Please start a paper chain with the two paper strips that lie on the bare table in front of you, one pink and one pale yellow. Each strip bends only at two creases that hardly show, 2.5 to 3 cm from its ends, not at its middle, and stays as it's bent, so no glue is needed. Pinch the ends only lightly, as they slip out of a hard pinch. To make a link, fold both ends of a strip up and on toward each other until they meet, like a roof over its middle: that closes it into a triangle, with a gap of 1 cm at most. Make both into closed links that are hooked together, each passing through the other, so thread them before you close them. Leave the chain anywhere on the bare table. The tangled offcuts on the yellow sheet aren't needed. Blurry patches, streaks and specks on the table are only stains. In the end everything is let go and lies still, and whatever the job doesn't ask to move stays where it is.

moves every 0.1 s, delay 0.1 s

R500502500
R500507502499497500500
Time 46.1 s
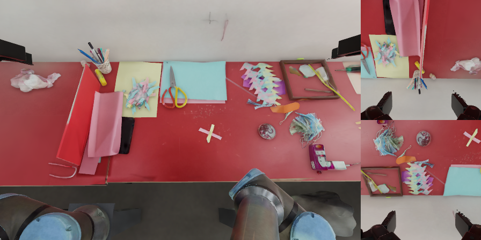C566 R594582328500587550400500501088 L404585328501588548400501500087

R500514504498494500500
R500523506497490501500
R499531507496487501500
R498538508496484502500
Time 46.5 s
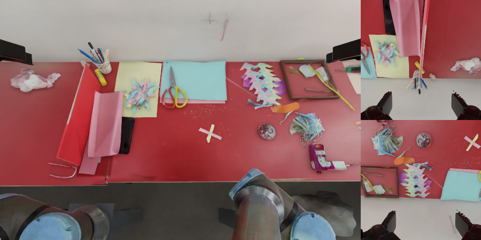C566 R594588329496588548400500492088 L404585328501588548400501500087

R497543508495482502500
R495548507496480503500
R493552506496478504500
R490555505498476505500
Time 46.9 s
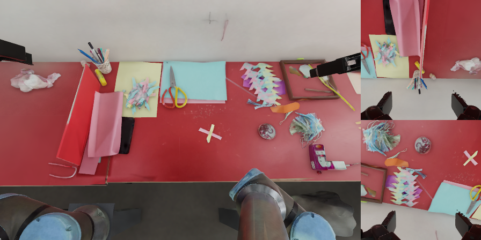C566 R593604332483590540405496470088 L404585328501588548400501500087

R488557503498475506500
R484558500500474507500
R482558497501474507500
R478557495503474508500
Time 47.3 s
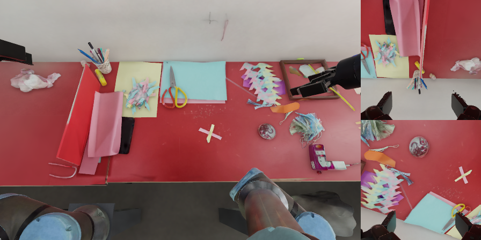C566 R588624333465588531420488442088 L404585328501588548400501500087

R477555492504475509500
R474552490505475510500
R472549488506476511500
R471546487507478511500
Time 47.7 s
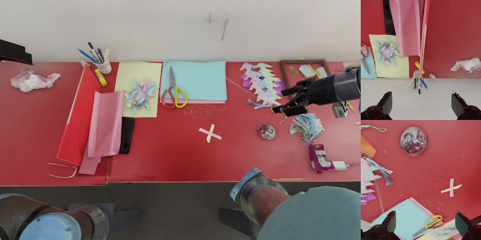C566 R578646329445581520447484416088 L404585328501588548400501500087

R470541485508480511500
R470537484509482511500
R471532484509484511500
R472528485509486511500
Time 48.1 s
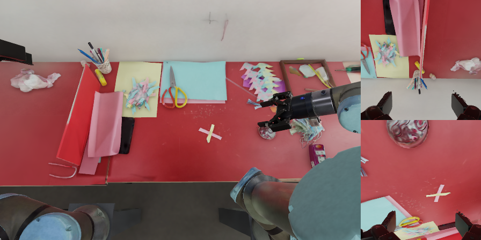C566 R569659325432572514468487406088 L404585328501588548400501500087

R475523485509488509500
R478519486508490508500
R481515488507492507500
R485512491506493506500
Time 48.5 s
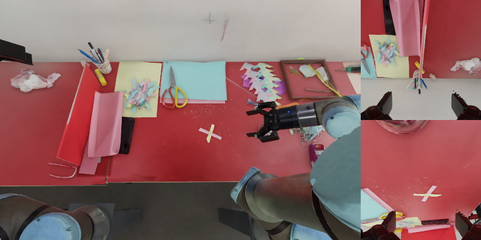C566 R560667319422562510484495401088 L404585328501588548400501500087

R488508493505495505500
R493505496503497503500
R496502498
hold
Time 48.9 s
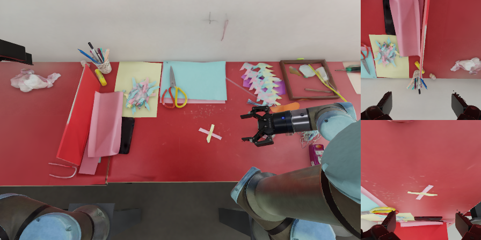C566 R556670317418557509489500401088 L404585328501588548400501500087

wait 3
L505502504
L520509516497502499500
L543521532495504498500
L568534545491507497500
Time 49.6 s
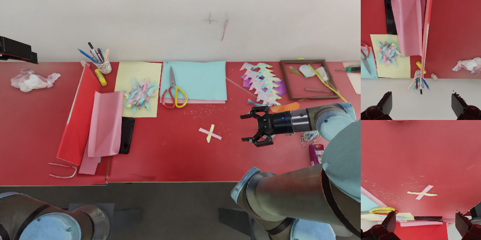C566 R555670317418557509490500401088 L408587331502588547400502501087

L592546550490508497500
L612560548487509498500
L630573538486510499500
L588550521490507499500
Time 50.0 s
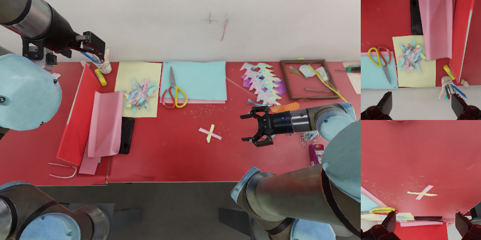C566 R555670317418557509490500401088 L442605347509594533401506511087

L594558509490507500500
L607571498490507502500
L595565496491506502500
L590566484491506503500
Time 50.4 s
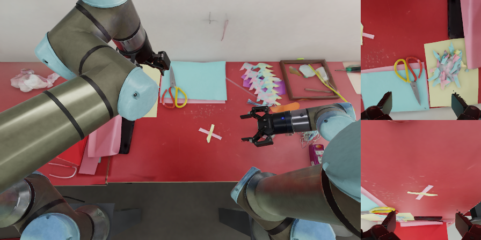C566 R555670317418557509490500401088 L480629350510598519402506519087

L593575471490506504500
L583568473492506504500
L569564466493505504500
L564565460494505504500
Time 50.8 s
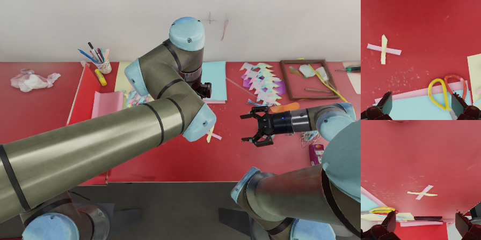C566 R555670317418557509490500401088 L509653341507599509403504525087

L576583446492506506500
L553563455495504505500
L532539471497502503500
L514517486
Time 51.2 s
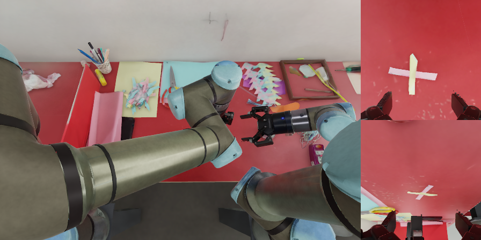C566 R555670317418557509490500401088 L530677325501600501405500531087

L504504497
hold
hold
hold
R500500500500500500460 L500504498500501500460
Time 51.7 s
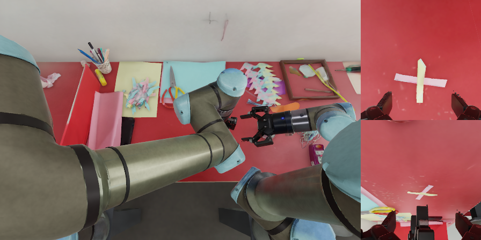C566 R555670317418557509490500401088 L532680323500600500405500531087

R500500500500500500460 L500507497500502500460
R500500500500500500460 L499509495500502501460
R500500500500500500475 L499508496500501501460
R500500500500500500491 L499508496500501500469
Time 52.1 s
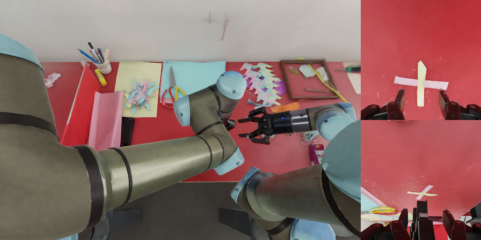C566 R555670317418557509490500401047 L532682322500600500406500533046

L499507498500501500476
L499507497500501500487
L500506497
L500505498500501500500
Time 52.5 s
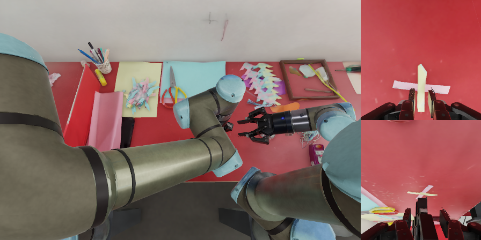C566 R555670317418557509490500401046 L532684321500600500406500534022

L499504498
L499504498
L499504498
L500504499500501500500
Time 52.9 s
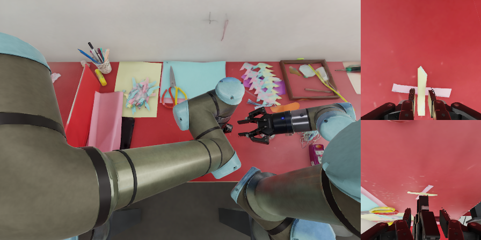C566 R555670317418557509490500401046 L532686320500600500406500534022

L499504499
L499503498
L500503499
L500503499
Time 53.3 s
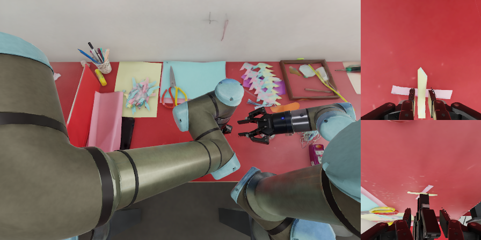C566 R555670317418557509490500401046 L532687320500600500406500535022

L500503500
L500502500
L500503500
L500504500
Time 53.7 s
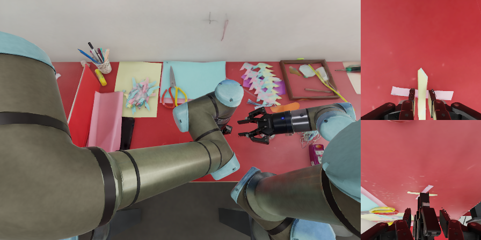C566 R555670317418557509490500401046 L532688320500600500406500535022

L500504500
L499503500
L499502500
hold
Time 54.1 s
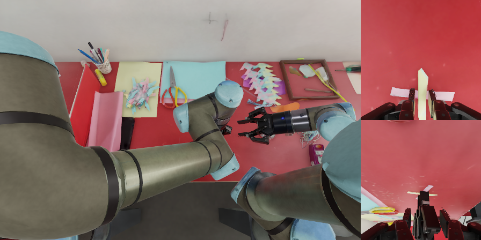C566 R555670317418557509490500401046 L532689320500600500406500535022

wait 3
L500500500500500500490
L500500500500500500490
L500500500500500500491
hold
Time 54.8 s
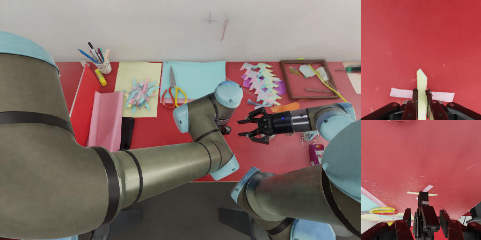C566 R555670317418557509490500401046 L532689320500600500406500535012

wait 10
L500494500
L500488500
L500482500
L501485500
L501491500
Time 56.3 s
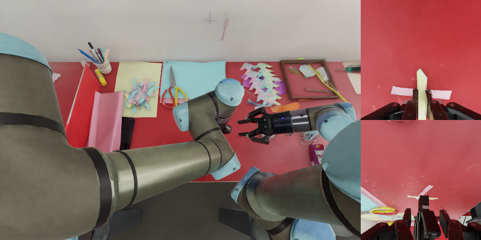C566 R555670317418557509490500401046 L531685319499600500406499535012

L502496500
L502497501
L502497501
L501498500
L501498500
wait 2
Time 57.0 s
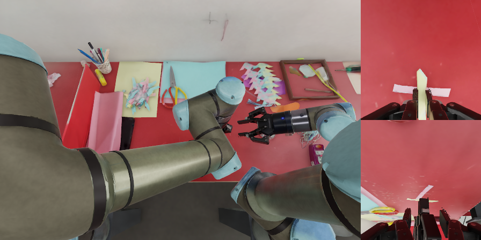C566 R555670317418557509490500401046 L532684320500600500406500535012

hold
L515489499499495494500
L546464497497485480500
L571437495494477468500
L564436495493479470500
L533463497495489484500
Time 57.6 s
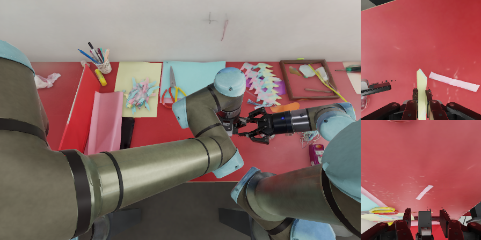C566 R555670317418557509490500401046 L548670318525597497405525517012

L508489500498497496500
hold
hold
hold
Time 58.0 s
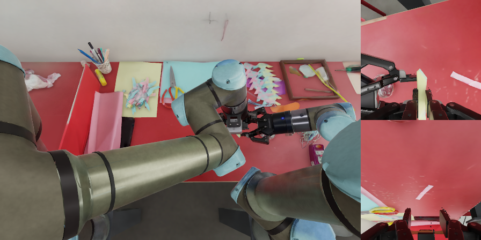C566 R555670317418557509490500401046 L553664317534594496406534510012

hold
L506502500
L512503500
L513503499
L509507499
L505511499
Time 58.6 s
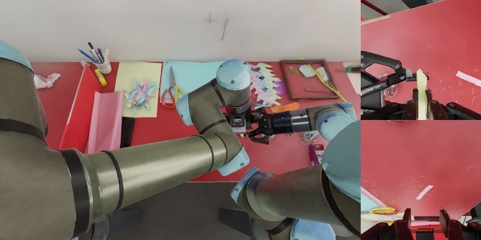C566 R555670317418557509490500401046 L557664317534594496407534510012

L505514499
L505512499
L504512499
L503510499
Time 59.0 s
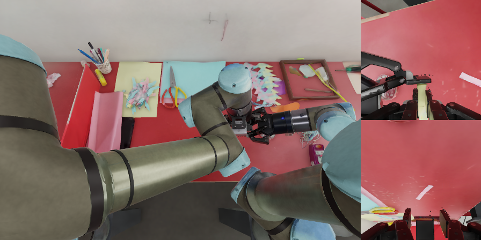C566 R555670317418557509490500401046 L558668317534594496407534510012

L502507499
L500505499
L494500499
L489497500
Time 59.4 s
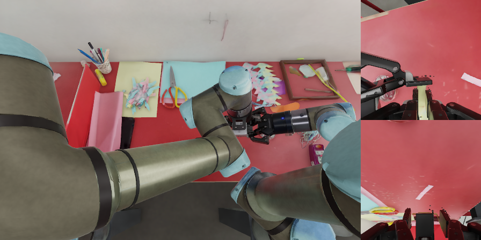C566 R555670317418557509490500401046 L559669317534594496407534510012

L485493501
L486492501
L489493500
L494497500
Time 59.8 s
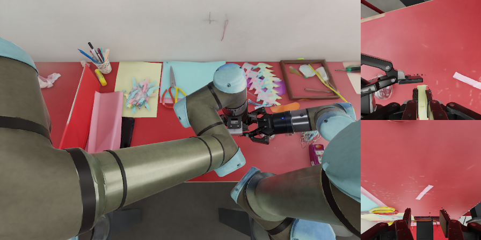C566 R555670317418557509490500401046 L554667318534594496406534510012

L497499500
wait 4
L498503499499498501500
L494507495498494502500
L489513491496488505500
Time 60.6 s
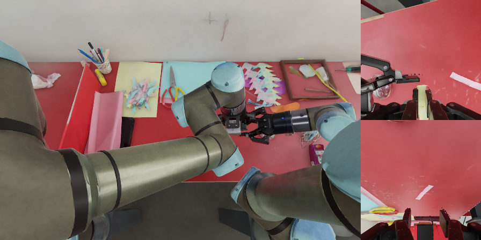C566 R555670317418557509490500401046 L553667317533594496406533509012

L483519485495483508500
L478523483494478511500
L473525480495475513500
L471526480495473513500
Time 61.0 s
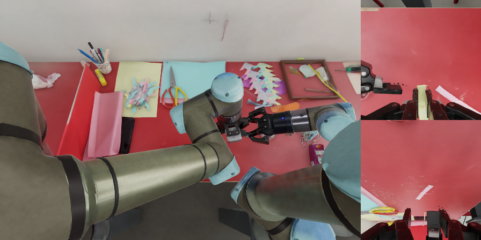C566 R555670317418557509490500401046 L546674313524597497404523485012

L470525479497473513500
L469523481498473512500
L471520483500476512500
L474516487500479510500
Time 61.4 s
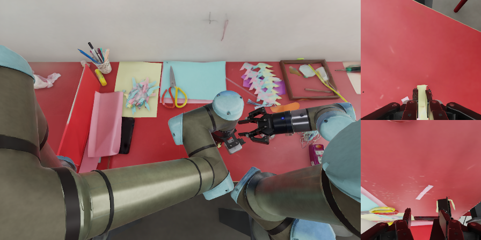C566 R555670317418557509490500401046 L535683306508600498412507453012

L480512490501484507500
L487507493501490504500
L495503496501496502500
hold
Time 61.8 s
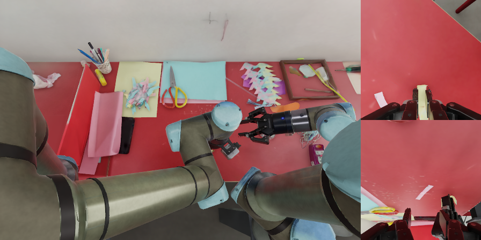C566 R555670317418557509490500401046 L528687303500600500422500438012

hold
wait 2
L501504500
L500507500
L500508500
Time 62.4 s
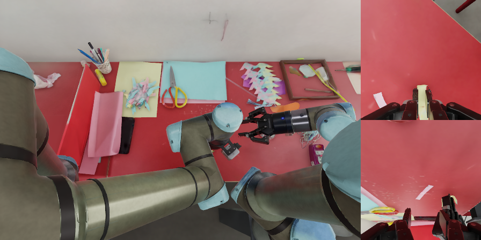C566 R555670317418557509490500401046 L528687302500600500422500437012

L499506500
L499504500499500500540
L499503500499500500540
L499502500500500500540
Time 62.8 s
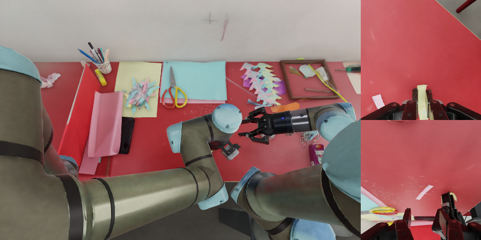C566 R555670317418557509490500401046 L528689302500600500422500437026

L499502500500500501529
L499496500500500501516
L499489500
L500483500
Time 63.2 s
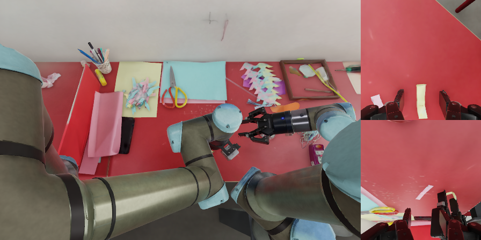C566 R555670317418557509490500401046 L528688302499600500422499437055

L501482501
L501482500
L501486500
L500492500
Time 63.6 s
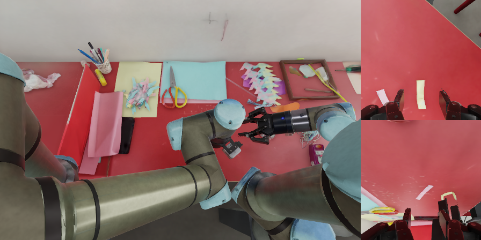C566 R555670317418557509490500401046 L528682302499600500422499437055

L501497500
L501499500
hold
L501499506500496499500
L502499519500486499500
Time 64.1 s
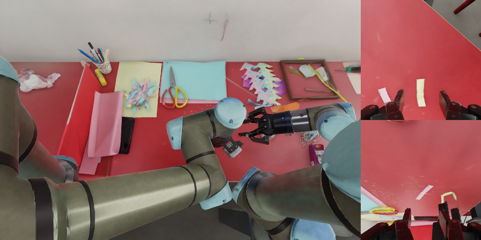C566 R555670317418557509490500401046 L528681303499600500422499437055

L502499536500475500500
L501501546500468500500
L500502545500469500500
L499502533500478500500
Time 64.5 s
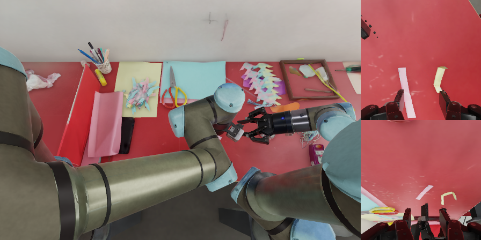C566 R555670317418557509490500401046 L529681315500600500444500417055

L499501516500489501500
L499501505
hold
hold
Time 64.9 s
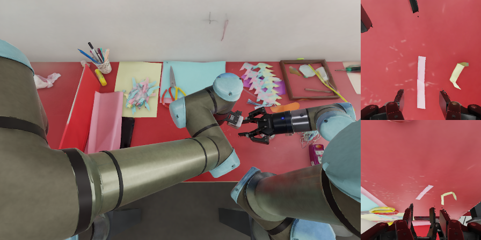C566 R555670317418557509490500401046 L529681321500600500457500410055

hold
hold
R500500500500500500507 L501504499500500500466
R500500500500500500507 L502506499500500500466
R500500500500500500507 L503508498500500500468
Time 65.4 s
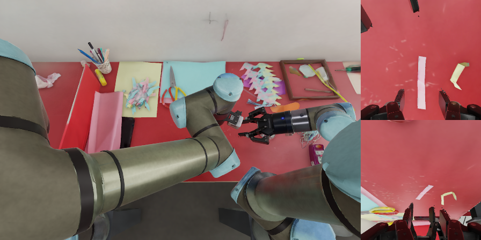C566 R555670317418557509490500401049 L529682321500600500457500410046

L503507498500501500485
L503507498
L502506499
L502506498
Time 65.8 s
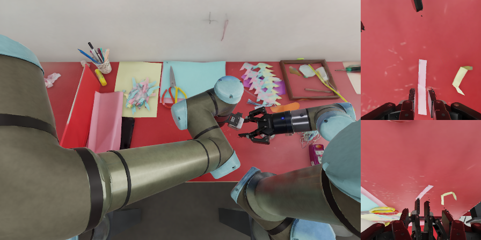C566 R555670317418557509490500401053 L530684320500600500456500410022

L502505498
L502505498
L501504499
L501504499
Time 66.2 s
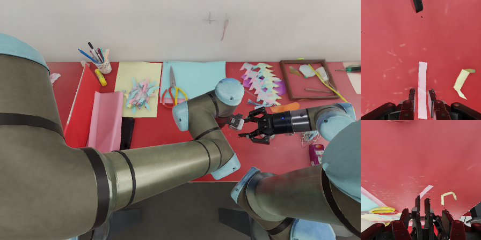C566 R555670317418557509490500401053 L531686320500600500456500410022

L501504499
L501504499
L501503499
L501503499
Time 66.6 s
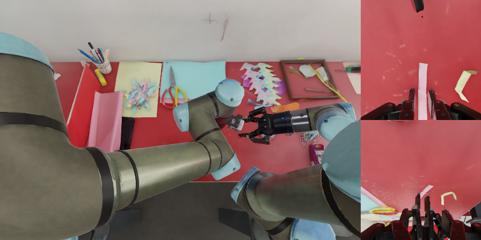C566 R555670317418557509490500401053 L531687320500600500456500410022

L500503499
L500503499
L500503499
L500504499
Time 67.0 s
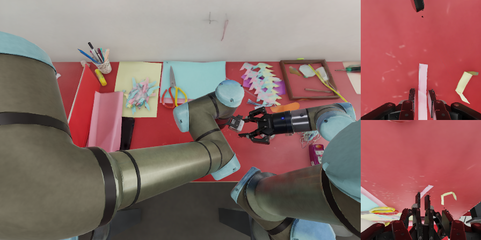C566 R555670317418557509490500401053 L531688320500600500456500410022

L500504499
L499504499
L499503499
L499502499
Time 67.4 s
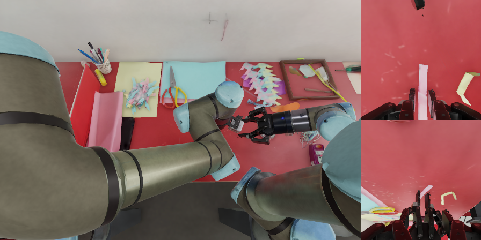C566 R555670317418557509490500401053 L531689320500600500456500410022

hold
hold
hold
L500501500
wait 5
L500500500500500500490
L500500500500500500490
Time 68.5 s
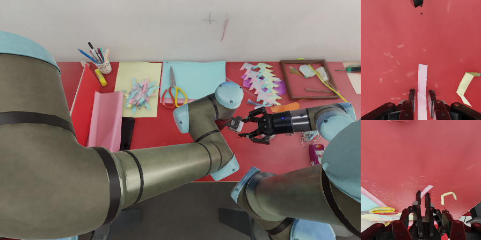C566 R555670317418557509490500401053 L531689320500600500456500410022

L500500500500500500491
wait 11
L500494500
L500488500
L501483500
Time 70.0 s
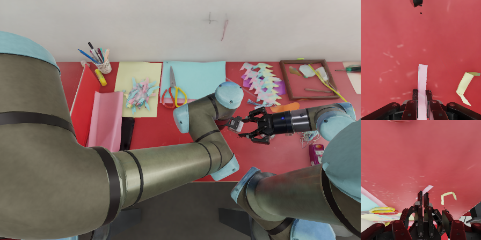C566 R555670317418557509490500401053 L531689320499600500456500410013

L501481501
L501485501
L501491500
L501497500
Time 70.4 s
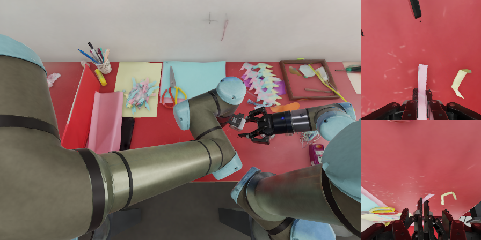C566 R555670317418557509490500401053 L531684320499600500456499410013

L501498500
L501498500
L501498500
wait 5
L500499500
L503498500500504499500
L506496500500509497500
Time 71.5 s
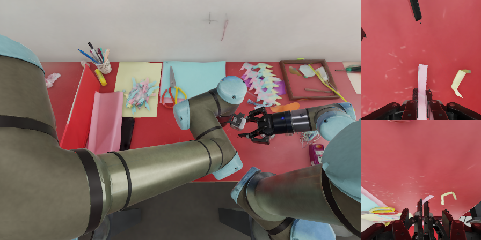C566 R555670317418557509490500401053 L532683320500600500456500410013

L510494500500515495500
L512492499500518494500
L513491499500522494500
L515489499501524493500
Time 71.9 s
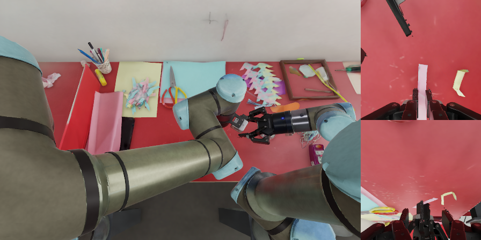C566 R555670317418557509490500401053 L535680319505600499440503420013

L517487500502527492500
L519485500503528491500
L519484500504530491500
L519483500505530491500
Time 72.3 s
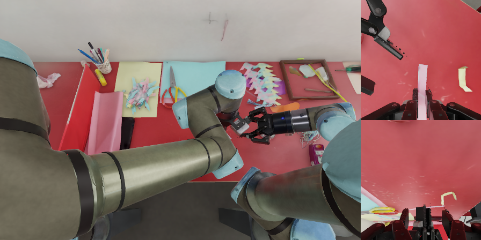C566 R555670317418557509490500401053 L542676319515599498418512445013

L518483500505529491500
L517483499506528491500
L516484499506526492500
L514485499506524493500
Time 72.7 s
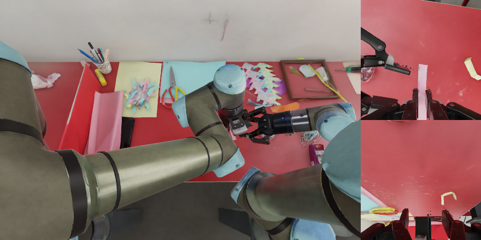C566 R555670317418557509490500401053 L548669318526597497405524479013

L512488499505521494500
L510489499505517494500
L507491500504513495500
L503494500503508497500
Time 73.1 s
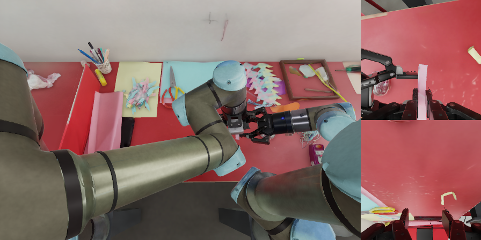C566 R555670317418557509490500401053 L553665318532595496406532505013

L501498500501503499500
hold
hold
hold
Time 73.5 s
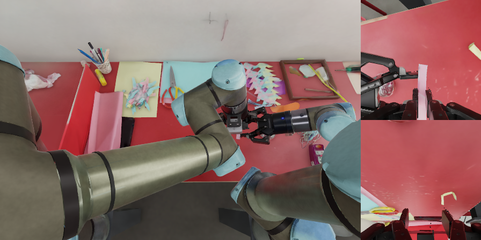C566 R555670317418557509490500401053 L554664317534594496406534510013

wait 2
L505502500
L511503500
L512503499
L509507499
L505511499
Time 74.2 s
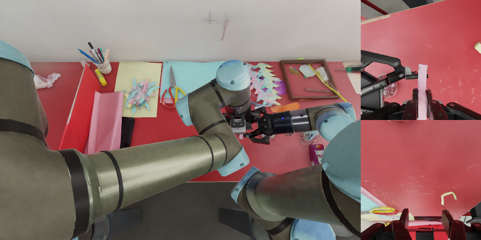C566 R555670317418557509490500401053 L556664317534594497406534510013

L506513499
L505511499
L504510499
L503508500
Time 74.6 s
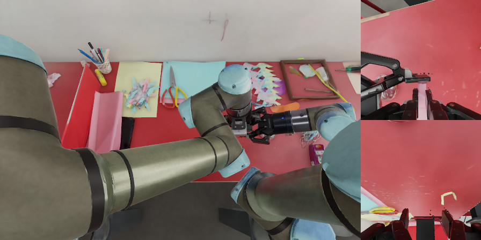C566 R555670317418557509490500401053 L558668317534594496406534510013

L502506499
L501504499
L495499500
L489496500
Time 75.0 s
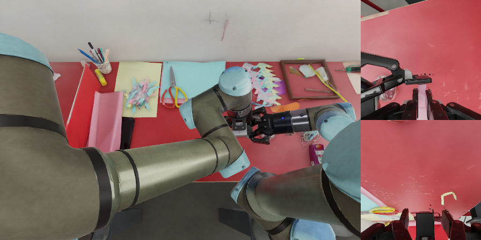C566 R555670317418557509490500401053 L559670317534594497407534510013

L485492501
L485491501
L488493501
L493496500
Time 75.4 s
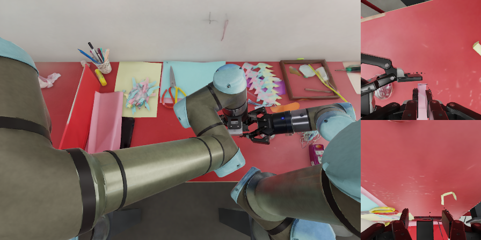C566 R555670317418557509490500401053 L554667318534594497406534510013

L498498500
hold
hold
L497501498501503501500
L491506493503509504500
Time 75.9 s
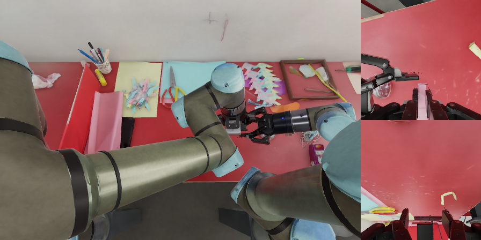C566 R555670317418557509490500401053 L553667318534594496406534510013

L481513485506518508500
L472519478508526511500
L465522475508532513500
L461522474508535515500
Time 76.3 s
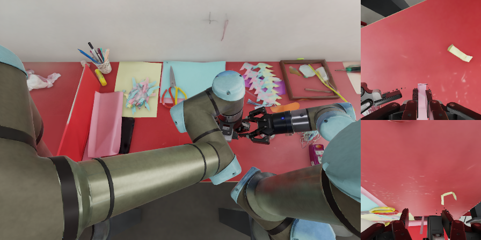C566 R555670317418557509490500401053 L546672312523597497409523534013

L460520475507535515500
L462517478505533514500
L468513483503527511500
L479508489502518508500
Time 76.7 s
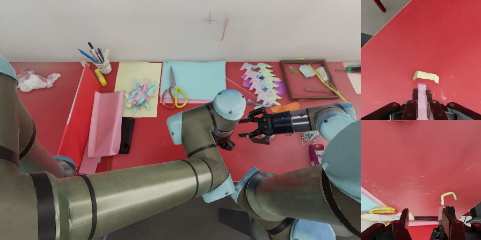C566 R555670317418557509490500401053 L532679304505600499429504570013

L490503495501508503500
L498501499
hold
hold
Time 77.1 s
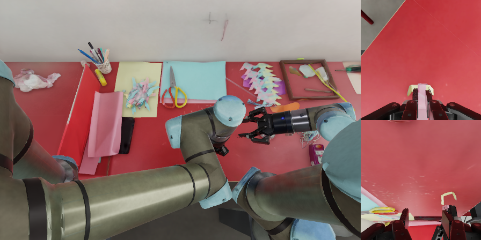C566 R555670317418557509490500401053 L528680302500600500437500578013

hold
L500506500
L500511500
L499515500
L499514500
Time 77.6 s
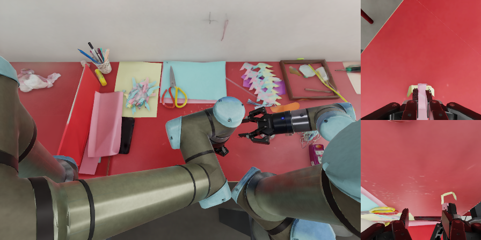C566 R555670317418557509490500401053 L528682302500600500437500578013

L499513500
L499513499
L499511499
L499508499
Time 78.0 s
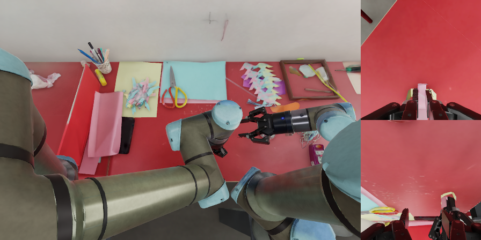C566 R555670317418557509490500401053 L528686303500600500437500578013

L499505500
L499504500500500501507
L499503500500500501507
L500496499500500500506
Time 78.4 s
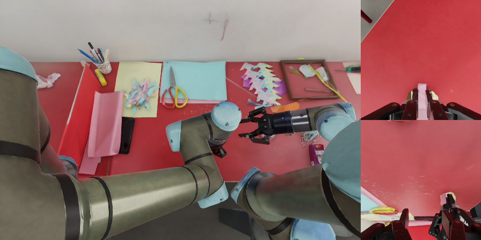C566 R555670317418557509490500401053 L528688303500600500437500578016

L500489499
L501483499
L501484500
L501489500
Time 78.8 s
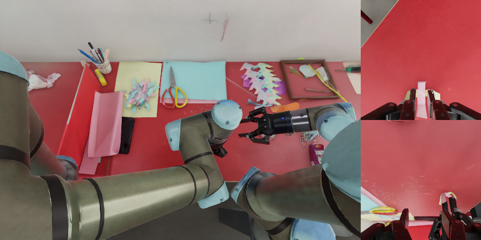C566 R555670317418557509490500401053 L528684302500600500437500578019

L500494500
L500497500500500500540
L500497500500500500540
L501498500500500500540
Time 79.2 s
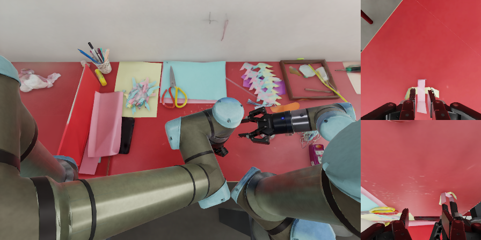C566 R555670317418557509490500401053 L528682302500600500437500578027

L501498500500500500538
L501499500500500500525
L500500500500500500512
hold
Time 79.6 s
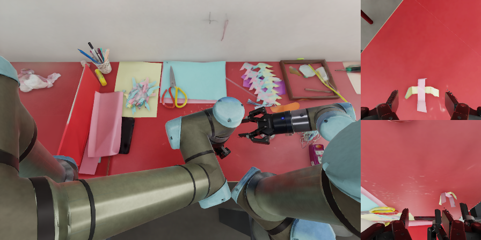C566 R555670317418557509490500401053 L528682302500600500437500578071

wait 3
L500502500
L500505500
L500506500
L499507499
L499506499
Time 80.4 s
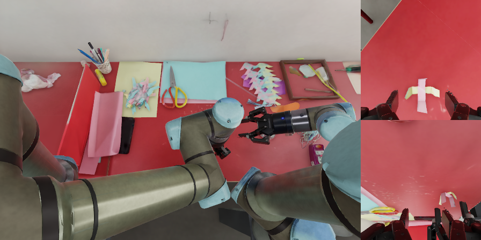C566 R555670317418557509490500401053 L528683303500600500437500578072

L499506499
L500506500
L500504500
L500504500
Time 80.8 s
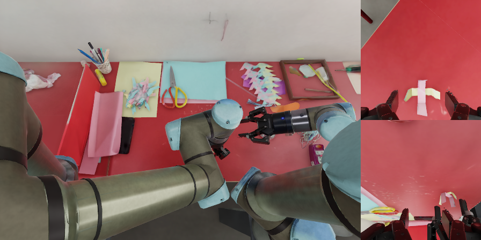C566 R555670317418557509490500401053 L528684303500600500437500578072

L500504499
L500504499
L499503499500500501460
L500502500500500501460
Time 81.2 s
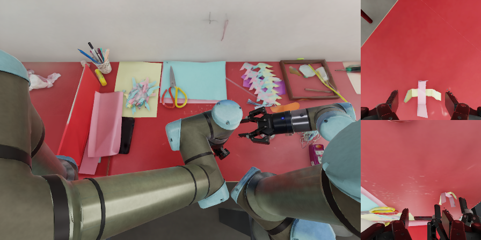C566 R555670317418557509490500401053 L528685302500600500437500578071

L500502500500500501460
L501501500500500500460
L500501500500500500476
L500501500500500500483
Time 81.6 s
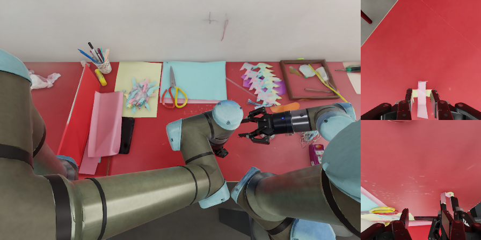C566 R555670317418557509490500401053 L528685302500600500437500578025

L500500500500500500540
L500500500500500500540
L500496500500500500540
L500491500500500500540
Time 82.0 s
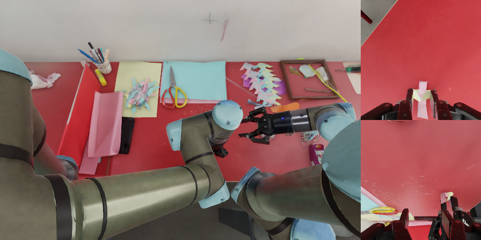C566 R555670317418557509490500401053 L528686302500600500437500578034

L500491500500500500535
L501494500500500499522
L501499500500500499509
hold
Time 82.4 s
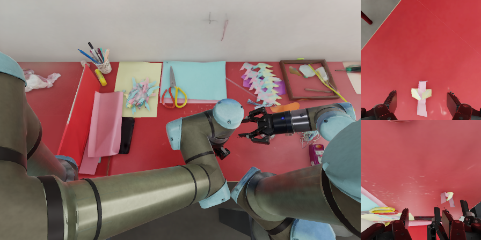C566 R555670317418557509490500401053 L528684302500600500437500578076

hold
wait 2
L500499500500477500500
L500499500500455500500
L500499500500438500500
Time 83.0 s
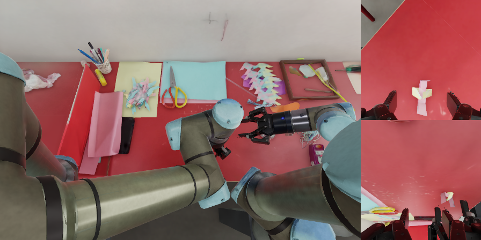C566 R555670317418557509490500401053 L528684302500600500426500568076

L500500500500439500500
L500500500500438500500
L500500500500438500500
L500500500500438500500
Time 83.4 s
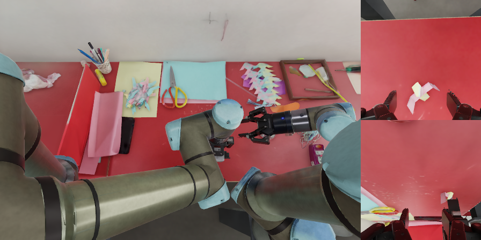C566 R555670317418557509490500401053 L528684302500600500400500496076

L500500500500439500500
L500500500500461500500
L500500500500483500500
L500500500500500500460
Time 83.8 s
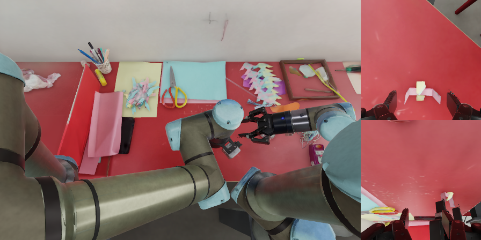C566 R555670317418557509490500401053 L528684302500600500422500437076

L500500500500500500460
L500500500500500500460
L501500500500500500460
L500500500500500500468
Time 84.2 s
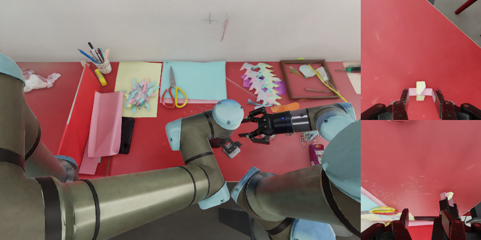C566 R555670317418557509490500401053 L528684302500600500422500437038

L500500500500500500475
L500500500500500500486
hold
hold
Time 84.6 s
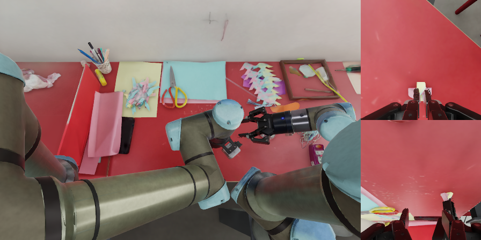C566 R555670317418557509490500401053 L528684302500600500422500437010

hold
hold
L500499500500500500540
L500498500500500500540
L500492500500500500540
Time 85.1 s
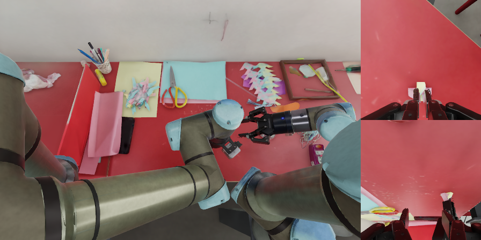C566 R555670317418557509490500401053 L528683302500600500422500437017

L501486500500500500540
L501482500500500500540
L501482500500500500538
L501483500500500500525
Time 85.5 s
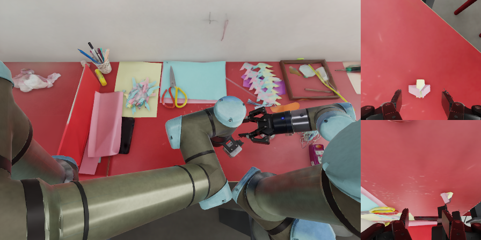C566 R555670317418557509490500401053 L528679302500600500422500437069

L501483500500500500512
L501483500
L501486500
L501492500
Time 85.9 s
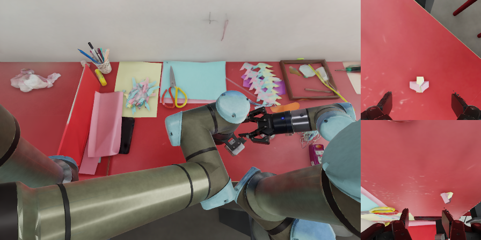C566 R555670317418557509490500401053 L528673302500600500422499437087

L501498500
hold
hold
hold
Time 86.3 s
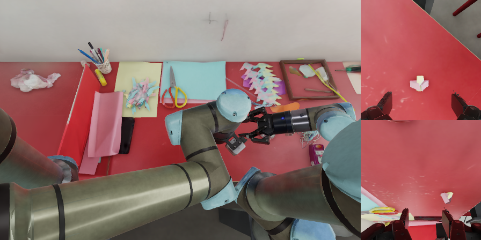C566 R555670317418557509490500401053 L528672302500600500422499437087

hold
hold
hold
hold
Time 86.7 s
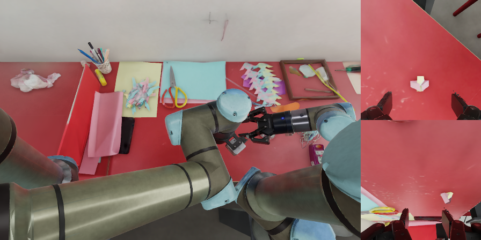C566 R555670317418557509490500401053 L528672302500600500422500437087

hold
hold
hold
hold
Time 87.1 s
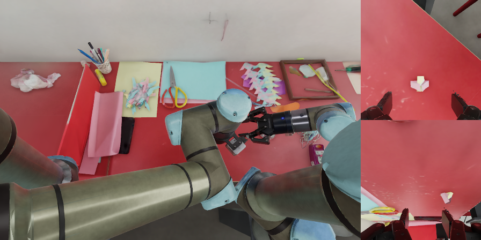C566 R555670317418557509490500401053 L528672302500600500422500437087

hold
hold
hold
hold
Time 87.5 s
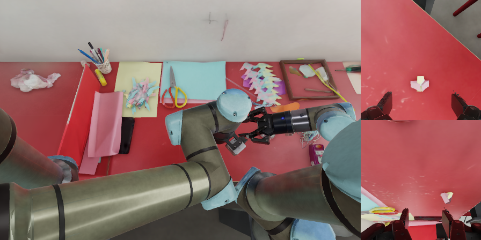C566 R555670317418557509490500401053 L528672302500600500422500437087

done
